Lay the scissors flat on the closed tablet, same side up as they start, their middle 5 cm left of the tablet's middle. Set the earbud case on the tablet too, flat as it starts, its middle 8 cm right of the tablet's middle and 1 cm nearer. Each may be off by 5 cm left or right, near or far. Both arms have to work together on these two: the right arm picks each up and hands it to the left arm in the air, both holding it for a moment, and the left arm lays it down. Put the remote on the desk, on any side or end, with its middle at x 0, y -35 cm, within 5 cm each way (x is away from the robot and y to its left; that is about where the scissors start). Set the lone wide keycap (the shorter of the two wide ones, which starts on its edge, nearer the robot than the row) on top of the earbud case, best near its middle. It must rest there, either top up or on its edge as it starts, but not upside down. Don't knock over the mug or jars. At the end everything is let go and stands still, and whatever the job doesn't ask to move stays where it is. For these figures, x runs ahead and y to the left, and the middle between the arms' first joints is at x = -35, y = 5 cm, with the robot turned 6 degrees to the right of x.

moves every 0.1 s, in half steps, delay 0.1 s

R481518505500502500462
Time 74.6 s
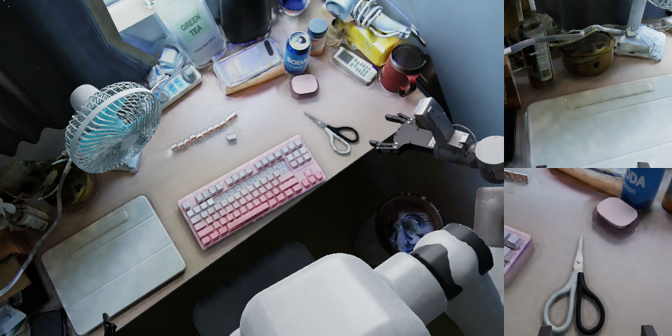C572 R576738351433558548557497582070e611715240 L412738244469528591595503531071e496690140

R463538509499504502462
R443552512498506503474e494502494
R435560514496508503493e492504498
R446552502495502502500
R461536503498502503500
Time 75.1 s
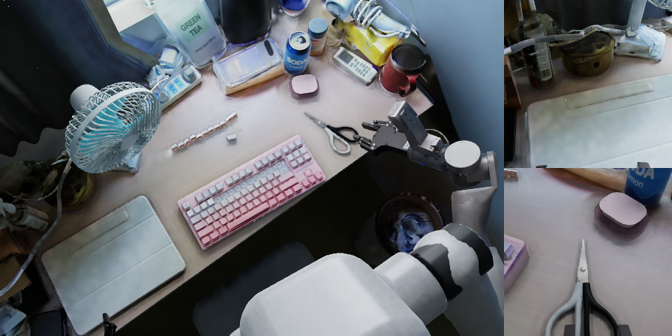C572 R564750354436558550561499579033e609716240 L412738244469528591595503531071e496690140

R484518505
R493506501
hold
hold
R480514516
R462528531
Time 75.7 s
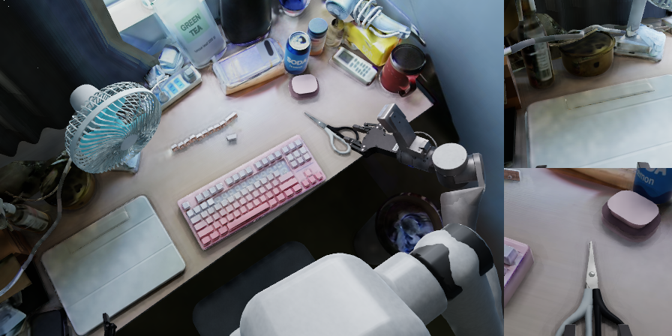C572 R561753356436557551562499578033e607718242 L412738244469528591595503531071e496690140

R441536543
R433540550
R442536541
R458530529
R476526519
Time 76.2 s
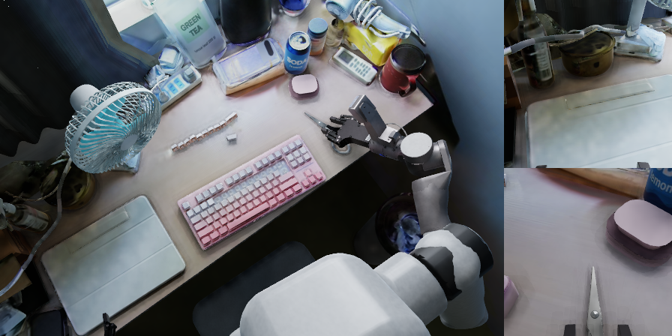C572 R548762366436557551562500578033e603724251 L412738244469528591595503531071e496690140

R483520514
R492512507
R496506503
R501504498498500499467
R501506498498500499468
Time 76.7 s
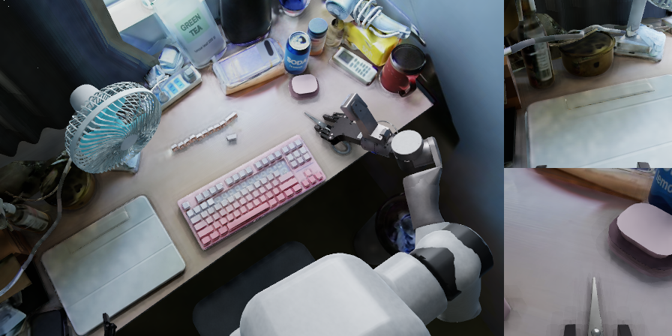C572 R546764368436557551562500578019e601725253 L412738244469528591595503531071e496690140

R501504498498500499481
R501504498498500499486
R501504498498500499486
R501504498500500500486
hold
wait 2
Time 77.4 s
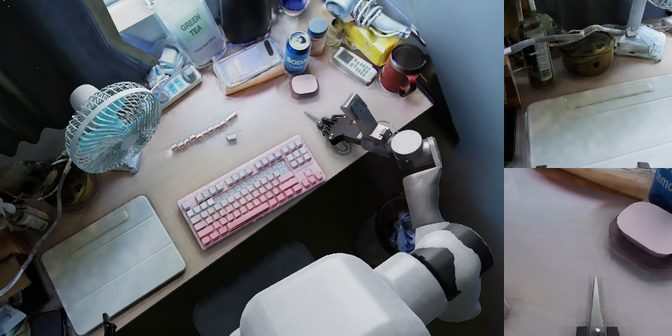C572 R546764368435557551562500579015e601725254 L412738244469528591595503531071e496690140

hold
hold
R497474501 L510498519497510501461
R496444503 L521498540495520502461
R462412495503486499490 L534492570494534503474
R430398481504474500490 L543492586492544502493
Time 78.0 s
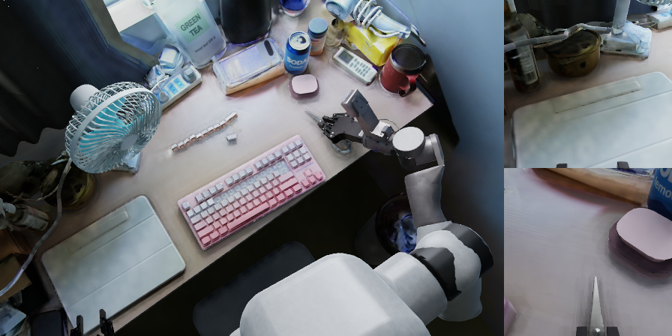C572 R544757366435559548560501580014e602725256 L416738251481532593598505519033e487693140

R397418467503464502490 L547488595492550502500
R380446456503458502490 L550488599491552504500
R373460449503454502490 L549490601491552504500
R375462448503452502490 L547490600491550504500
R376468446503452499490 L545492599493550505500
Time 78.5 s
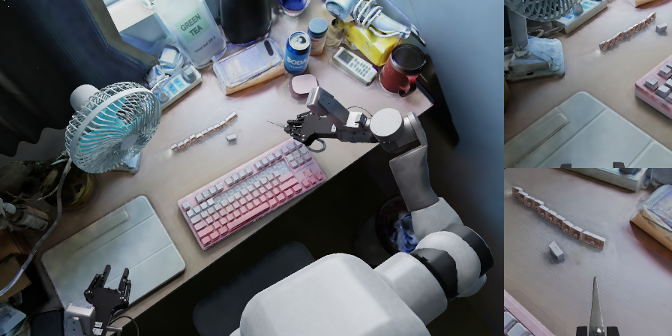C572 R515744354421557521526501596014e604724271 L429737276522540589596506473032e454700147

R376472446503452499490 L548492598491552504500
R377476442503450502490 L545492599491552504500
R379480441503450502490e465482602 L543488600492550507500
R381486438502448501490e455476605 L540488600490548506500
R387492436504448500490 L540484600493548505500
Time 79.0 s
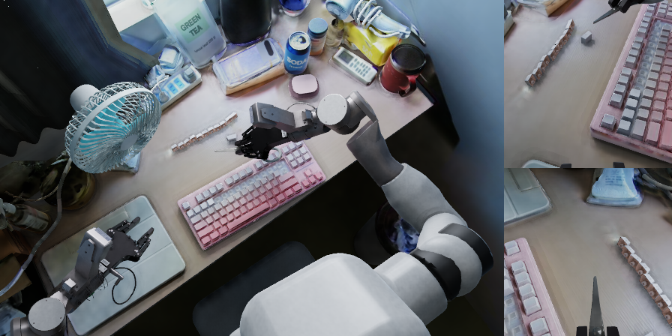C572 R485742337420558484482502598014e595722293 L442736299558549565574502432032e424704174

R395492441503452502490 L533482592496540503500
R402490445502456501490e421474575 L528484580496534503500
R428490464502470501490e445470561 L522490558496526503500e470474598
R453490478503480502490 L517492544497518501500e472464569
R475494491502490501490 L503502520496508503500
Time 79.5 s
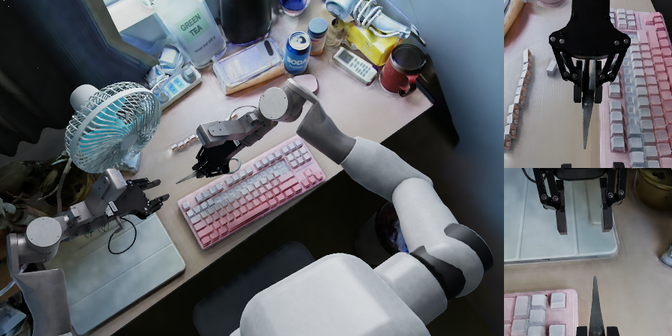C572 R465742325429558460451501587014e581717309 L450734316573553544551500414032e416705203

R490494497e496492511 L501500507
R499494502e504492509
R501494503
R499494502
R499494502
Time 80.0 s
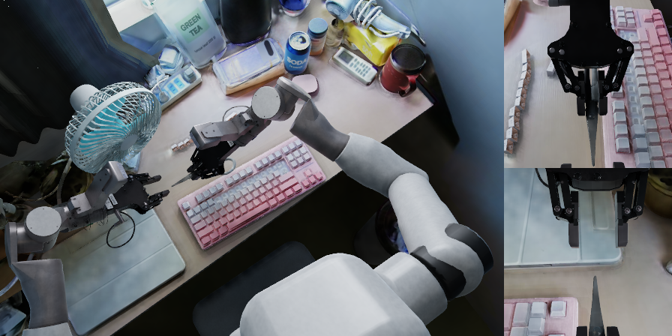C572 R463741325429558459450500587015e579716311 L450734316573553543551500414032e415704207

R500494500
R500494500
R498496499
R498496499
R498494499
R498494499
R498496499
R498496499
R498496499
R498496499
R498496499
R498496499
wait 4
L516512509
L531522518
L543530522
L545532523e502500517
L539528517e497494514
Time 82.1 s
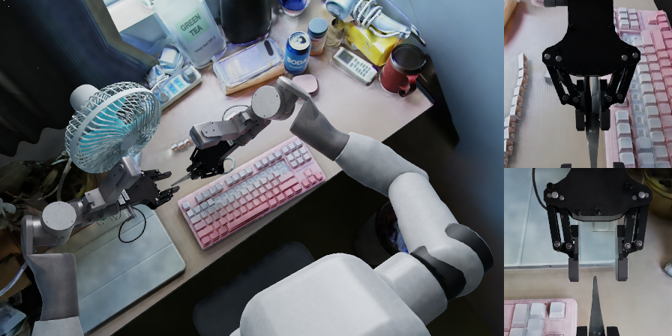C572 R463741324429558459450500586015e579716311 L457739321573552543551499414032e416705210

L530524512
L514512508502500501467
L505504503502500501467
L500502500500500500480
L500502500500500500490
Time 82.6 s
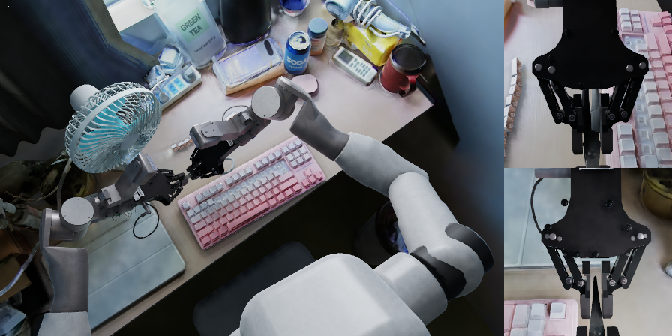C572 R463741324429558459450500586014e579716311 L461742323573553543551500414010e417705211

L498502499500500500490
L498500499500500500491
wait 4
R502500501500500500526
R502500501500500500526
R500500500500500500521
R500500500500500500505e518480521
R517484510e532468529 Le488484500
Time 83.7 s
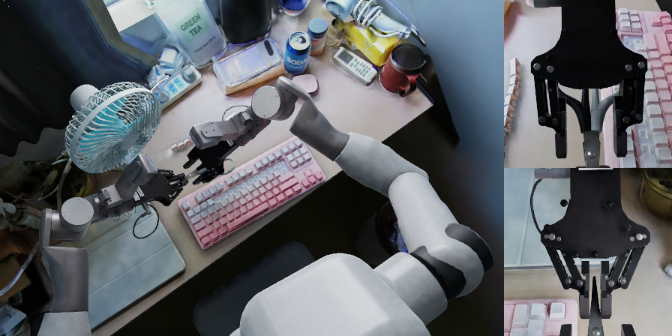C572 R462740324429556458450501587039e581714311 L461742323573553543551500414010e416705210

R540472523 Le486482501
R565464543502514497531 L484504484501490503491
R584466559500528496531 L472504468500480500491
R597492568501542494519e608474476 L455508441498468499491
R599512569500552491500e606478459 L443508426500456500491
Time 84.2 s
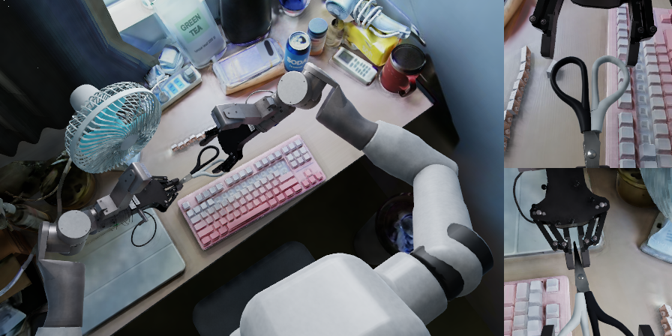C572 R478732336423558473467500594069e596709311 L455742317566552554563500422010e414700198

R604524563501552487500 L437512412499452502491
R601522561500552488500 L440512407497452501491
R597524559497554489500 L440514407497452501491
R594524557497554489500 L440516407497452501491
R587524554496552491500 L441516405497454501491e495368431
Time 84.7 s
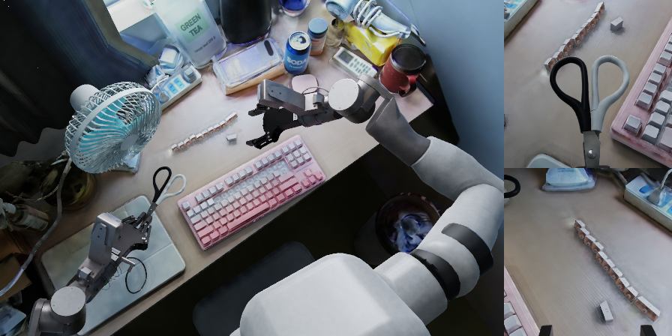C572 R503736355426566512517501599069e613708298 L436744297534552579592500460010e413682170

R580524550495552493500e502538435 L442518403496454500491e482342479
R569526544495554493500e482548437 L444520404496454500491
R561524543494554494500 L441524400493452501491
R553524537491552495500 L448524409494456499491e484408548
R547524538491554495500 L452526413497460498491e487440543
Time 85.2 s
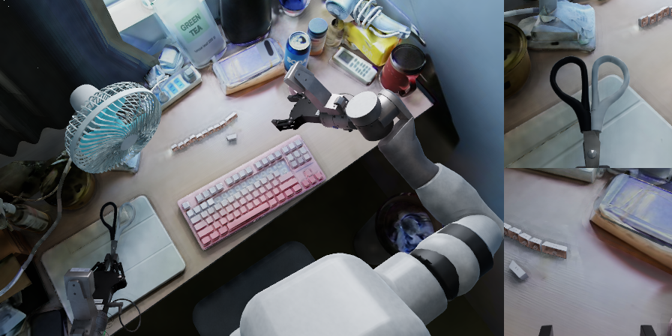C572 R522743368445572542562501578069e611716286 L417746275495552586600501506010e410653167

R538520535493554496500 L465534428497470498491
R534520533493552496500 L473538439497478498491
R547528535491556492500 L480536459498488499491
R552536538489562491500 L487536470498494499491
R545532534490558494500 L492532477
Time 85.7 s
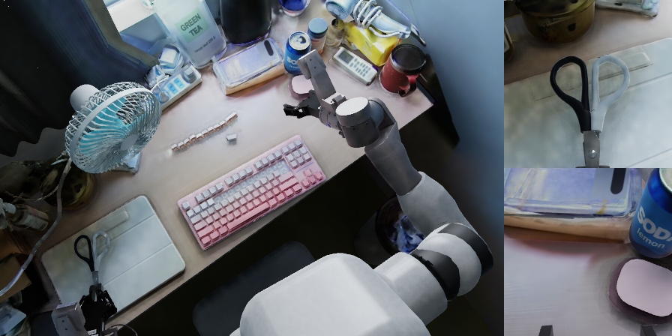C572 R533748378473577558591501542069e601723283 L410754262481553583597501522010e409650170

R532528529490550497500 L495532481
R513518519493530501500e450514507 L495530484
R507512513496518500500e485500514 L494528485
R508506507499510497500 L496516491
R502504501 L500506496
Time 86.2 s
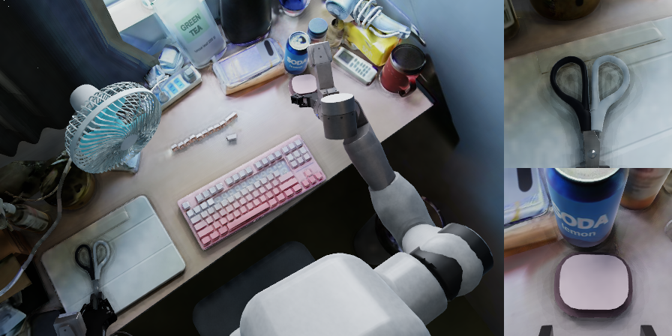C572 R538751382491580560599500515069e588728284 L409761258480553582597501523010e410655167

hold
hold
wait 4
R496508519 L500500500500500500523
R494514536 L500498500500500500523
R493514544 L500500500500500500517
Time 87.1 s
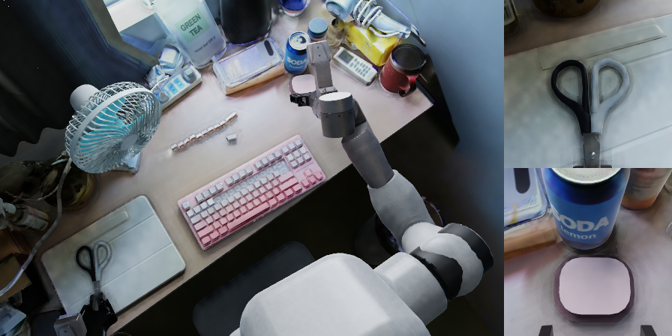C572 R537754385491580559599500515069e589727287 L409761258480553583597500523028e410654168

R492514546e521474553
R496514536e528472548 L504472500
R501514526 L508444498503502499500
R498514515 L528432523511516501539
R499514513 L543434542519528504539
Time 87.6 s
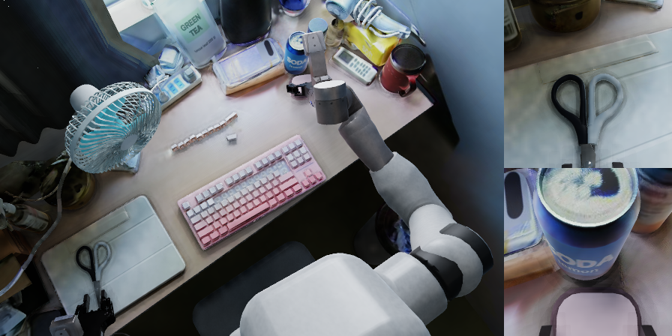C572 R536758393491580559599500515069e592722295 L411752259484550585598500519043e409649171

R500512512e516484520 L538450542519524504526
R500512512e519482522 L524468532512516502507
R502506508 L511484518506508501500
L498494508
R500502500500500500460 L496498503
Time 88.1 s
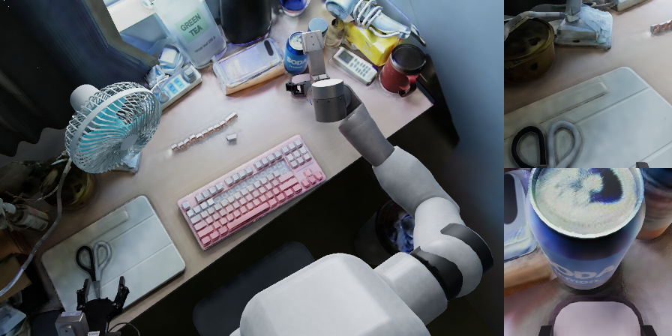C572 R536760395491580560599500515069e595720298 L418744266495541591600500506069e409646172

R500500500500502500460 L496498503
R500500500498500499460
R498502499498500499460e512490511
R498500499500500500460e513490510
hold
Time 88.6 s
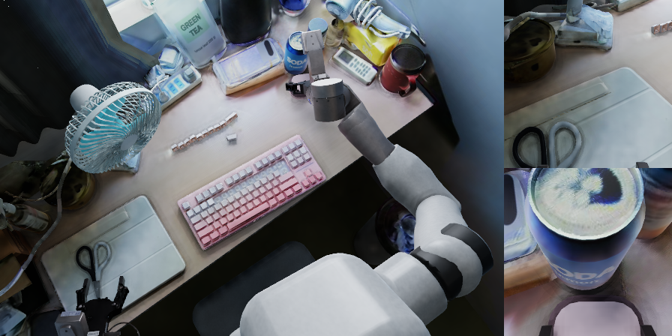C572 R536760395491580560599500514069e595719298 L417744266495541591600500506069e409647172

hold
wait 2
R502476485 L514498512503502499500
R503452470 L529498526504504500500
R476438450501480503490 L549494544508506498500
R450440433501460503490 L563492556511508497500
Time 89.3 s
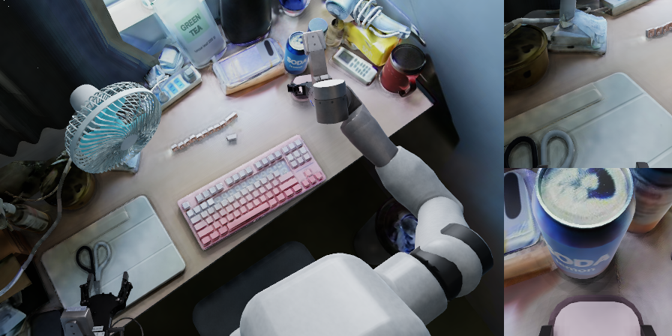C572 R534753389488580558598500520069e599718299 L422744271497539592600501503069e410653169

R437456432502448501490e565452518 L572488564511510497500
R431470438502444501490e571434538 L575488567513510498500
R434478438502442497490 L576484573515510497500
R430474437504442497490 L574484572514510496500
R418474429503442499490 L570484571514510496500
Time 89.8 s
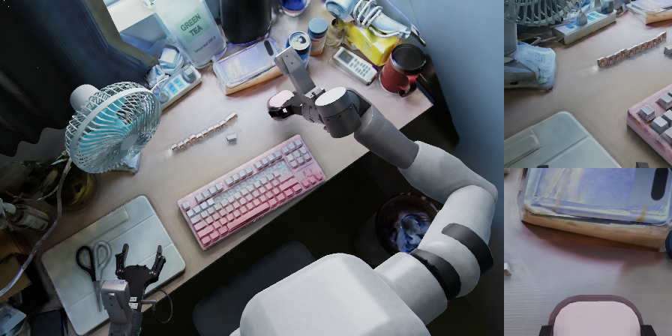C572 R516745371460580544575501566069e609708304 L442743287508530595600500492069e418679161

R411478422503444499490e503450552 L571488570514508496500
R405480417503450499490e480466551 L573490571512508495500e556614518
R405482419503456499490 L575488570512510495500e555604529
R398484413502464501490 L570488567513510498500
R396488412502470501490 L571492565511510497500
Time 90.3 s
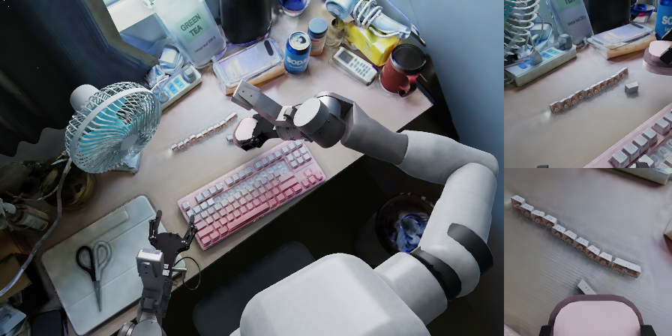C572 R493743349446581525542500591069e604702313 L460740305517520596598500482069e429704164

R403490416501472503490e432514526 L561494555508508498500
R415490427501476503490e439502527 L551494545508508498500
R440492452502484501490 L538496531505506498500
R456494464502490501490 L528496523503504499500
R480496486 L516498512
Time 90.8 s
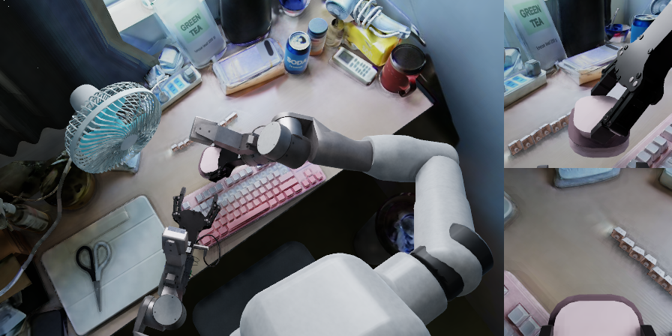C572 R474742332442580515525500597069e591706318 L471739315523515596597500477069e435715173

R493496496e498486512 L507500504e512508500
R498496503e505484512 L504502500e511506497
R499498506
R500498504
R500498504
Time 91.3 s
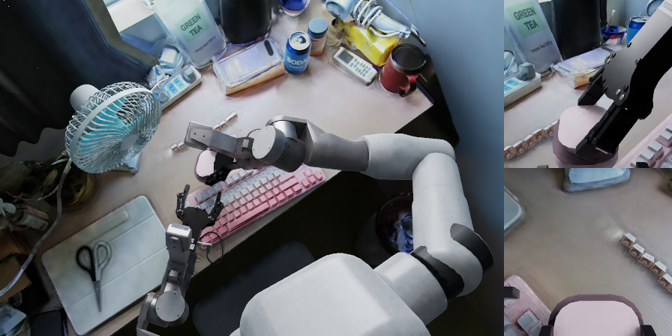C572 R473742331442580514524500597069e589705319 L472739315524514596597500476069e437717175

R498496503
R498496503
R498496503
R498496503
R498496503
R498496503
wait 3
L504502518
L510504535
L513502542
L513504537
L511504534
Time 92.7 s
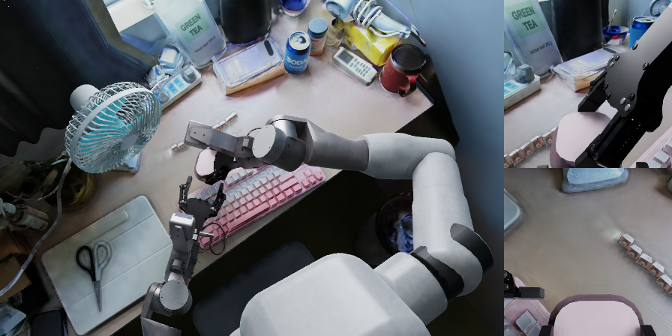C572 R473741332442580515524500597069e589705319 L474740323523514596597500477069e439721180

L512504532
L511502529
L509502528
L506500517502500501460
L504500505502500501460
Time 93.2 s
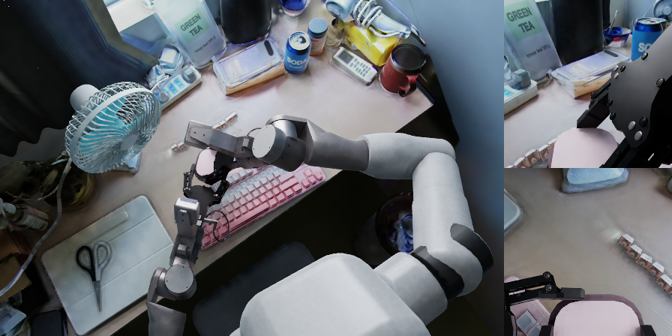C572 R473741332442580515524500597069e589705319 L475741329523514596597500477057e441724186

L504500500501502498460
L499500502500500500460
L497500501500500500460
L498500499500500500460
hold
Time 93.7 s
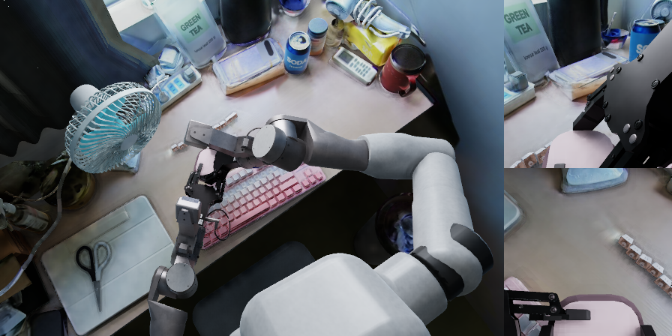C572 R473741332442580515524500597069e589704319 L476741329524514596597500476042e442724187

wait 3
R500500500500500500514
hold
Re506474517
Re508466523
R517480498
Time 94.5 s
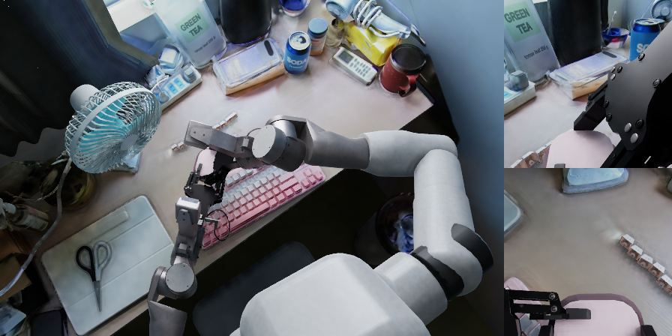C572 R473741332442580514524500597069e592701320 L476741329524514596597500476042e441724187

R531460494
R557456514503508504500
R579466535502518505500e586444493
R597490559504528505500e605430481 L482500483
R606502576507532504500 L465502464500496500490
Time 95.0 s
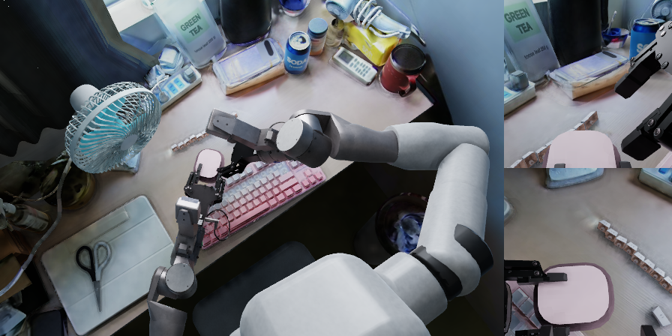C572 R488733338441577523535500594069e606691319 L475741328524514596597500476042e440722184

R612512574504534505500 L440506439499494502490
R611512576504536505500 L430508421500494500490
R612516574503534502500 L418510413499494502490
R611516576503534502500 L418512410497494501490
R608520581504534497500 L416512409497492501490e483432424
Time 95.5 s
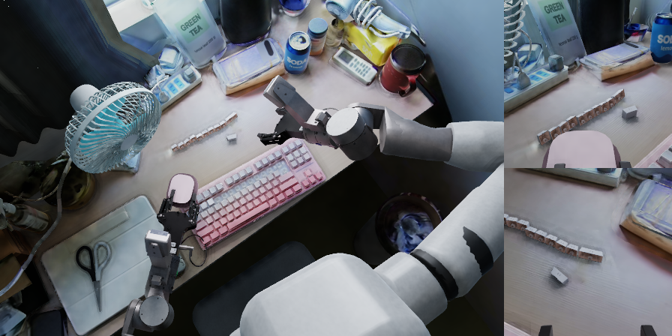C572 R515735358447573543562499578069e625673311 L456742310517513598598500483042e433711169

R605524587504534493500 L419512408499492502490e488430431
R598524592502534488500 L425518414499494502490
R594528594503532483500 L431524422497496501490
R584526600505532480500 L448532438
R578528601502532476500 L462536453
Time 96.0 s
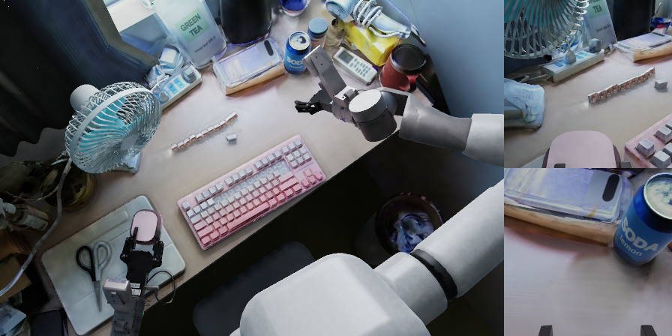C572 R541741381472576559582487556069e627669309 L437746290512513598599500488042e429696156

R567530597500528479500e469580515 L476534468497498501490
R563530595501524482500e465580513 L484532480e514508492
R564538570500516488500 L491528483e516512495
R557538553500508496500 L490526485
R546528540 L492524489
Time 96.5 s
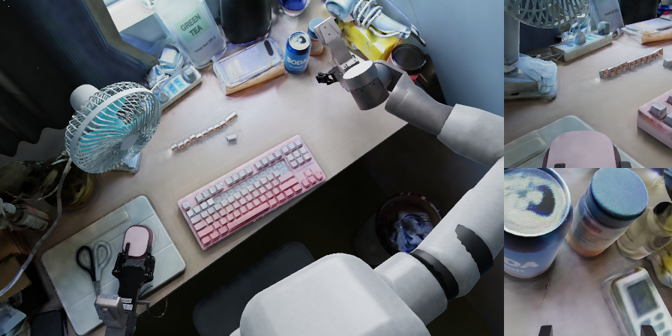C572 R557749402493578562587474542069e622681312 L433753284511514598599500489042e430695155

R537524528 L495524488
R520512514 L499516493
R511504504 L501508498
hold
hold
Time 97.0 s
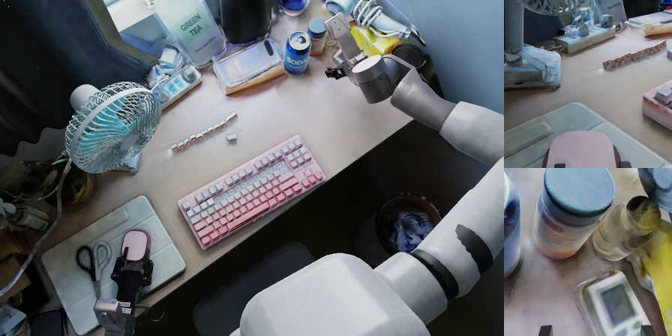C572 R561752406494578562587474541069e622682312 L432756283511514598599500489042e431696155

L504502497
L504502497
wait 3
R496510523 L503502499500500500528
R492518546 L502500501500500500528
R488520558 L500500500500500500524
R488520562 L500500500500500500507
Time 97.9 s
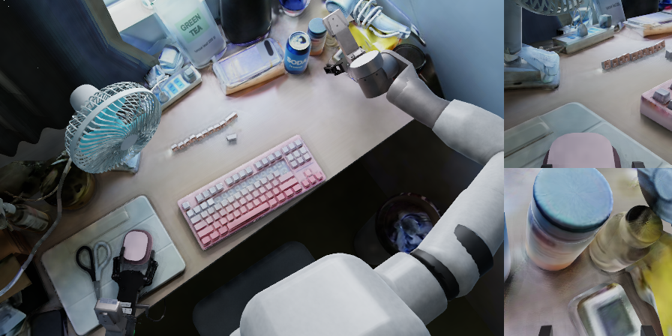C572 R561755413494578562587474542070e618685314 L432756283511514598599500488069e431696155

R490524547
R492526530
R494524515 L498482483
R496522507 L496462466
R488514489499496502500 L487448438495494502500
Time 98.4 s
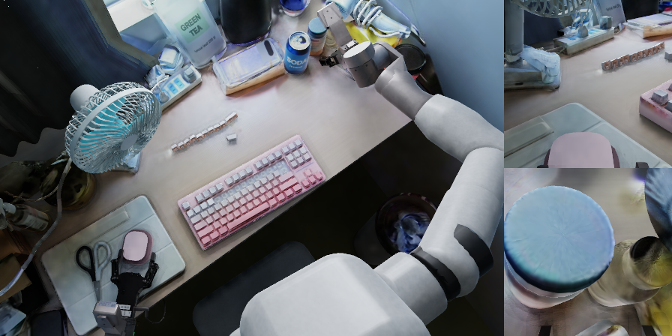C572 R559761420494578562587474541070e612689317 L432752280511514598599500489069e426688157

R482506474497490505500 L482446414490486501500
R487502474495478509500 L489458409487486499500
R500504479492468509500 L497472411483486497500
R511504485492468509500 L510486430483492493500e423394645
R514504487492470509500 L500490436484492496500e469430579
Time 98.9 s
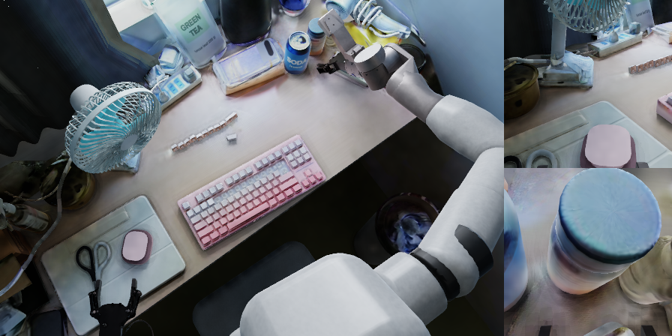C572 R556762415474580555578484560070e616686315 L426741261496521598600500504069e408659170

R511502488492468509500 L497494469493496501500
R512502491492468509500 L501498494
R511502492493470512500e498504499
R511502492493470512500e492510502
R508504493494476510500
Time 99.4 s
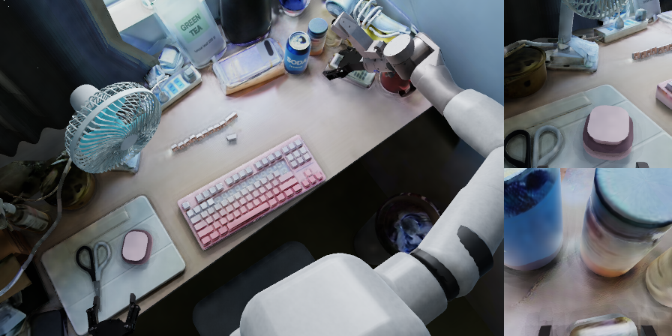C572 R557763411451579537556497582070e618683315 L425740257494524597600500506069e406652177

R506502497496480507500
R500498500498490503460 Le507498483
R502498505499500502460 Le508498482
R497500501500500500460 L496498503
R499500502500500500460
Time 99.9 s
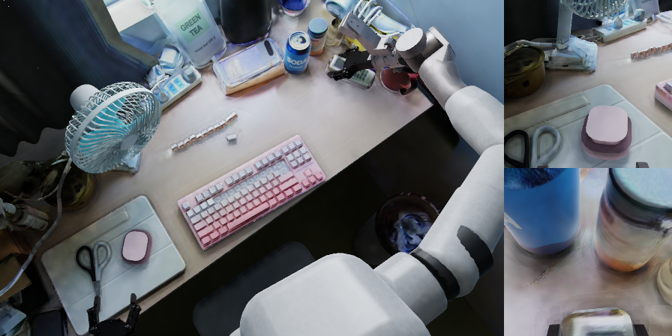C572 R558763410445578531549500587057e616684316 L426740257494524597600500506069e406652175

R497500501500500500460
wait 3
R479494484
R463488468
R447474436
R444462416500502500490
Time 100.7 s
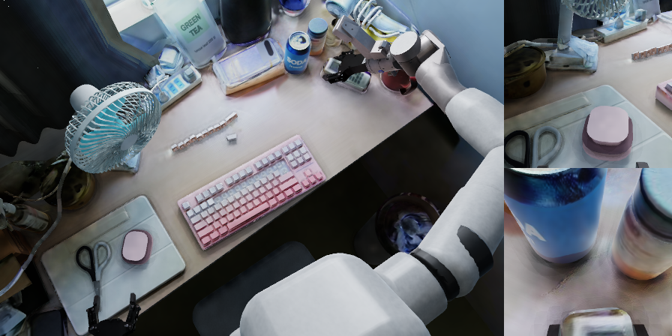C572 R552761404446578532551500586057e620680314 L425740257494524597600500506069e406652175

R445472393500508500490
R451488383500512500490
R459506385497512498490
R463510399497510498490
R473520430
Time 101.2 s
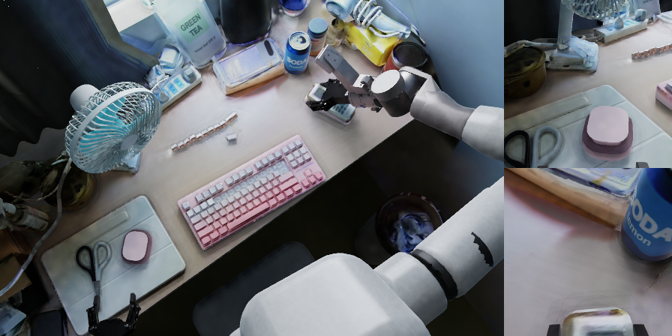C572 R541757380450578539561499579057e628670308 L425740257494524597600500506069e406652175

R479526456499500502490
R488526477
R487526479
R492514489
R496504495
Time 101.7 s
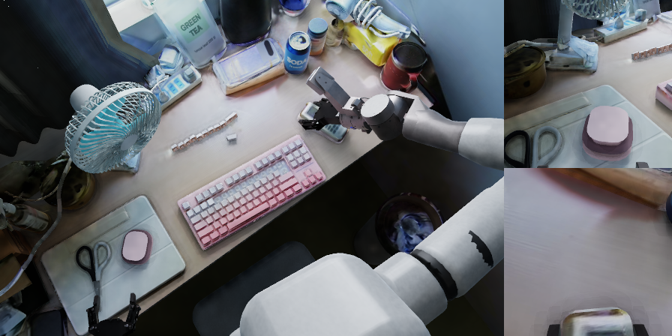C572 R537763373450578538561500579057e628671308 L425740257494524597600500506069e406652175

hold
hold
R499498502500500500514
R499498502500500500514
R500498500500500500511
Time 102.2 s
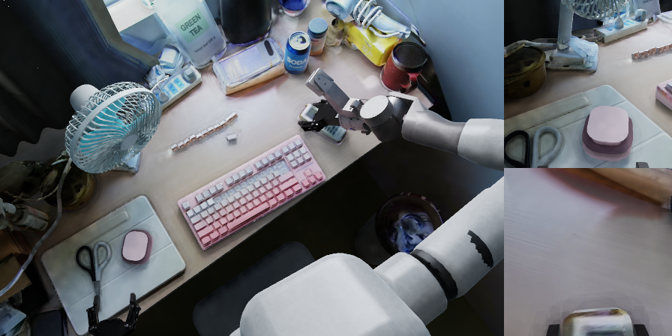C572 R537763373450578538561500579067e628671308 L425740257494524597600500506069e406652175

hold
hold
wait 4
R500476500
R500454500
R474434497502486501460
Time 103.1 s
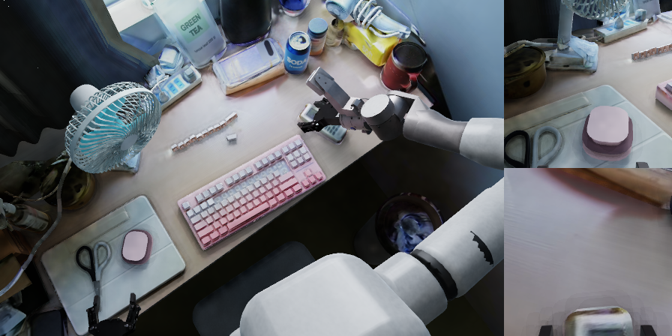C572 R537759372450578538561501579069e628670308 L425740257494524597600500506069e406652175

R452428487503472504460
R429454483503460506469
R420488483503452506489
R413506479501450507500
R412506480502450508500
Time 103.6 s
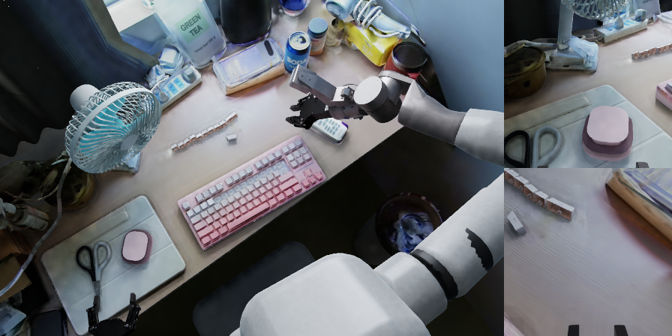C572 R520751366437576516526501597027e624675311 L425740257494524597600500506069e406652175

R412504480501452510500
R412504480500452509500
R422502484502458505500e430562530
R431500489502464505500e432550526
R449500492501474507500
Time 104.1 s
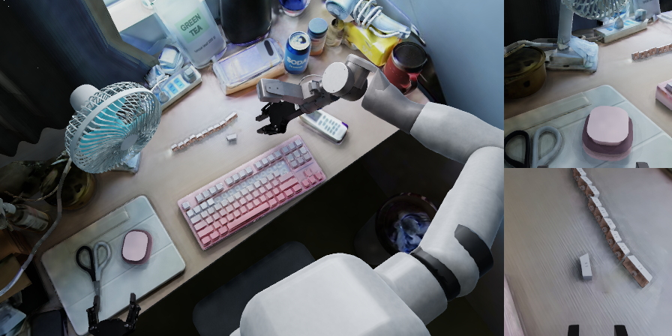C572 R501753360431572488484501599027e611690318 L425740257494524597600500506069e406652175

R465502497502482505500
R485502498500492500500
R495500502
hold
hold
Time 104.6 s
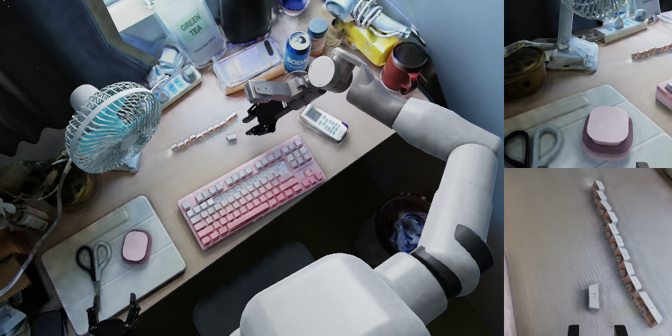C572 R496752359431571483477500597027e604693320 L425740257494524597600500506069e406652175

R500504500
R500504500
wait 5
R486512497
R470524492
R458532488499498502500
R456536489
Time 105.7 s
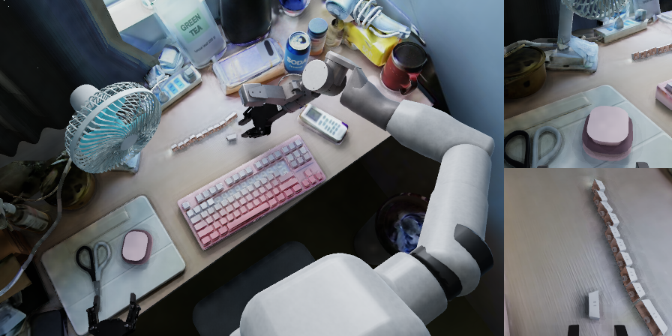C572 R491757358432571483476500597027e601695321 L425740257494524597600500506069e406652175

R466532490
R475526491
R486522497
R489520496
R494512499500498500473
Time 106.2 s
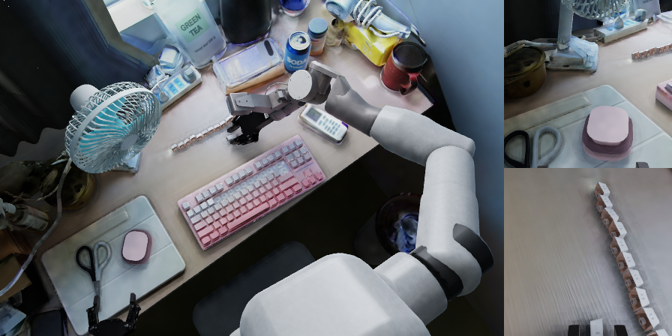C572 R485763357431571483476500597027e595699321 L425740257494524597600500506069e406652175

R497504496500498500473
R500500500500500500486
R500498500502500501493
R500498500502500501493
R501498498500500500493
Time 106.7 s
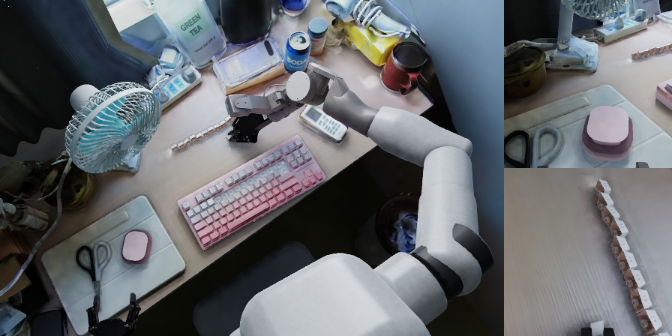C572 R485764357431571483476500597008e595699321 L425740257494524597600500506069e406652175

R500500500
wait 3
R503472499
R507446499
R484428471502504501493
R464426441502508501493
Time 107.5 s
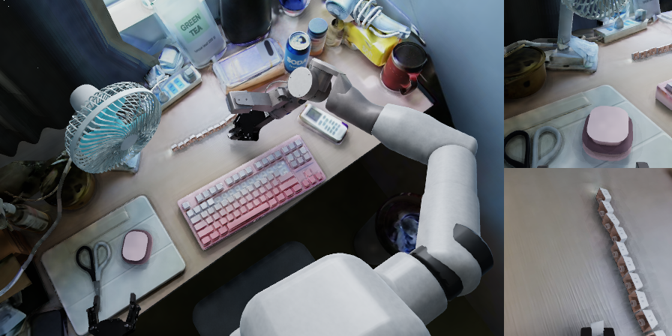C572 R485756356432572485478500598008e596699321 L425740257494524597600500506069e406652175

R441442405501508503493
R434460396501512503493
R428470384498510503493e469558469
R428472384498510503493e453570462
R426478383496512503493
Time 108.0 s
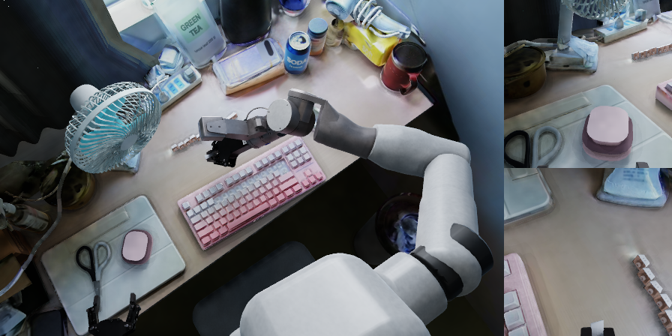C572 R469746332430571494491499600008e592707315 L425740257494524597600500506069e406652175

R425484380496512503493
R426488378498510503493
R429494377498510503493
R430502376496512503493
R428506375496512503493
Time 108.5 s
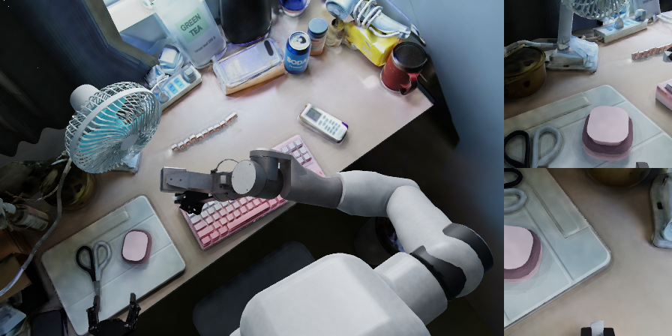C572 R451745305430571505504498600008e574723300 L425740257494524597600500506069e406652175

R436508386495508502493
R448510402496506500493
R463508431498506499493
R475506447498504499493
R489504475
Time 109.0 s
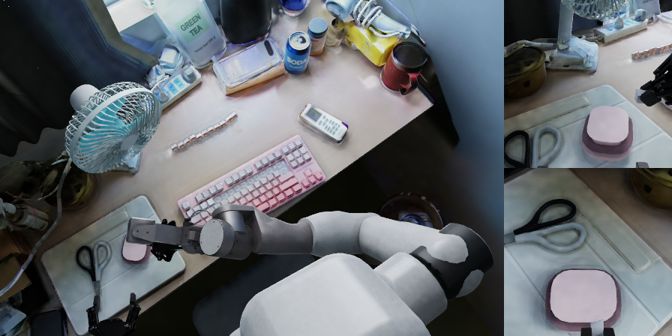C572 R439746285430571509512499599008e560729286 L425740257494524597600500506069e406652175

R498504487
R501504498e502498508
hold
hold
hold
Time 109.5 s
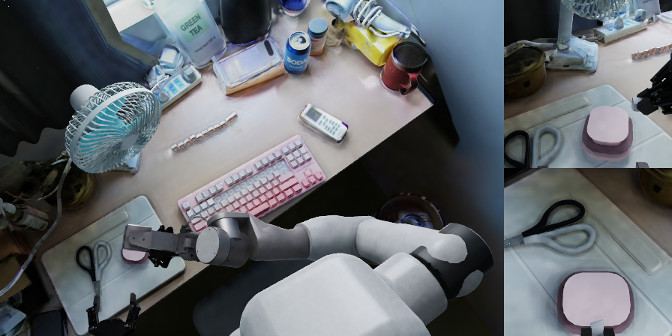C572 R439746283430571509512500599008e558728285 L425740257494524597600500506069e406652175

hold
R477512503
R456526509
R458528509
R468526507e480484532
R482520504e489484535
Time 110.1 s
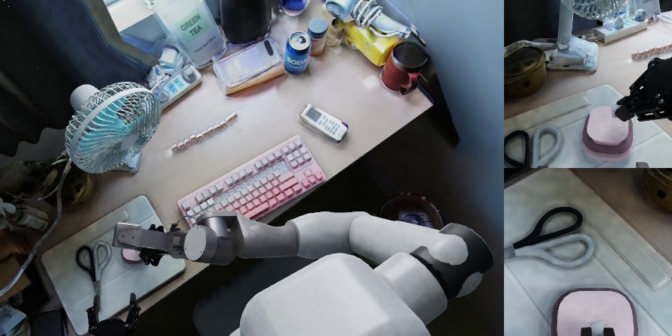C572 R431752284430571508512501599008e554727288 L425740257494524597600500506069e406652175

R493516508
R498508503
R498504499
hold
hold
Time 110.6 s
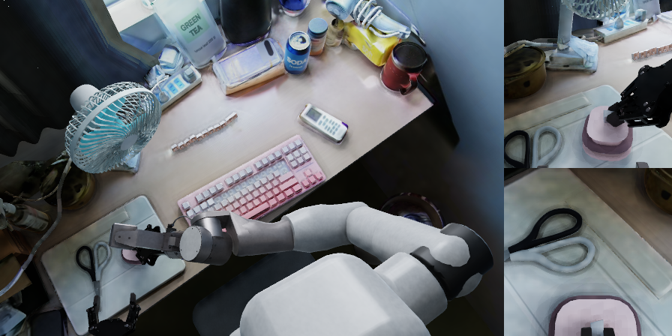C572 R430754285430571509512500599008e553725292 L425740257494524597600500506069e406652175

R500502500500500500519
R500502500500500500519
R500502500500498500514
Re500488525
R511480501e504490525
R521460503
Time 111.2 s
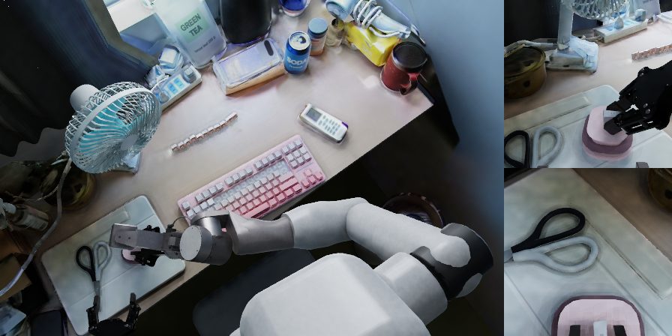C572 R431754285430571508512500599025e555725293 L425740257494524597600500506069e406652175

R547442506500506504540
R573436513499512506540
R587446512499514506532e570514494
R586450514501514507513e571508501
R566464514502508505500
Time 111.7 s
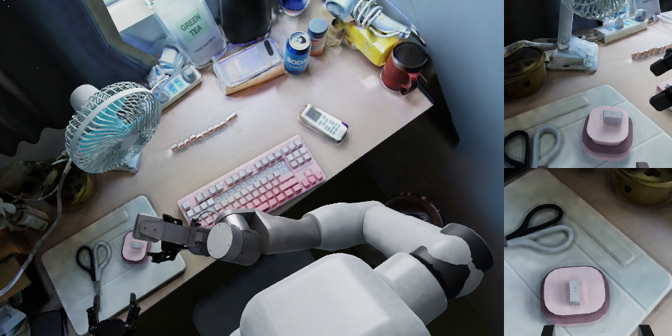C572 R448740289429568516521499598069e564727292 L425740257494524597600500506069e406652175

R544476507500506504500
R523488504
R508496498e506496510
Re501494514
R499496502
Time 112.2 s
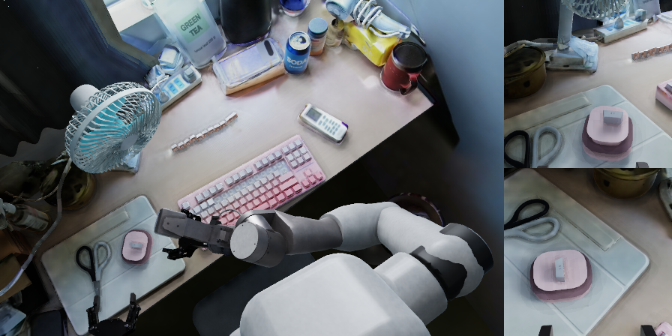C572 R454737290428567518524500597069e571727292 L425740257494524597600500506069e406652175

R500496500
hold
hold
hold
hold
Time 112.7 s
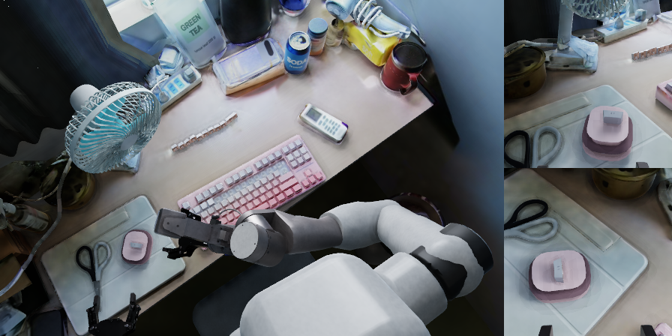C572 R454737290428567518524500597069e571727293 L425740257494524597600500506069e406652175

hold
hold
hold
hold
hold
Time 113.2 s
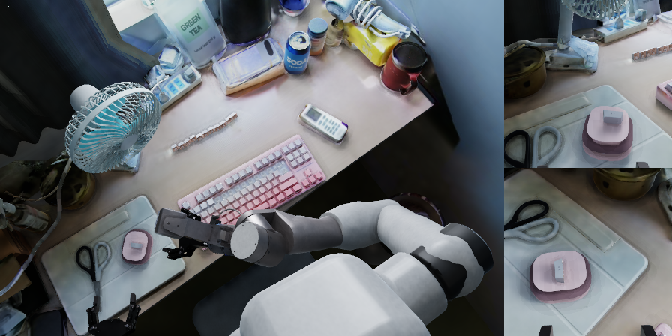C572 R454737290428567518524500597069e571727293 L425740257494524597600500506069e406652175

hold
hold
hold
hold
hold
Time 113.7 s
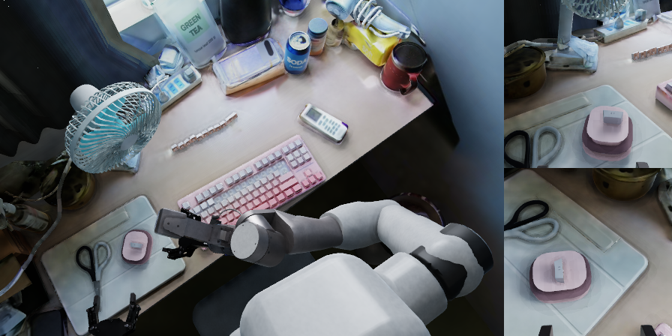C572 R454736290428567518524500597069e571727293 L425740257494524597600500506069e406652175

done
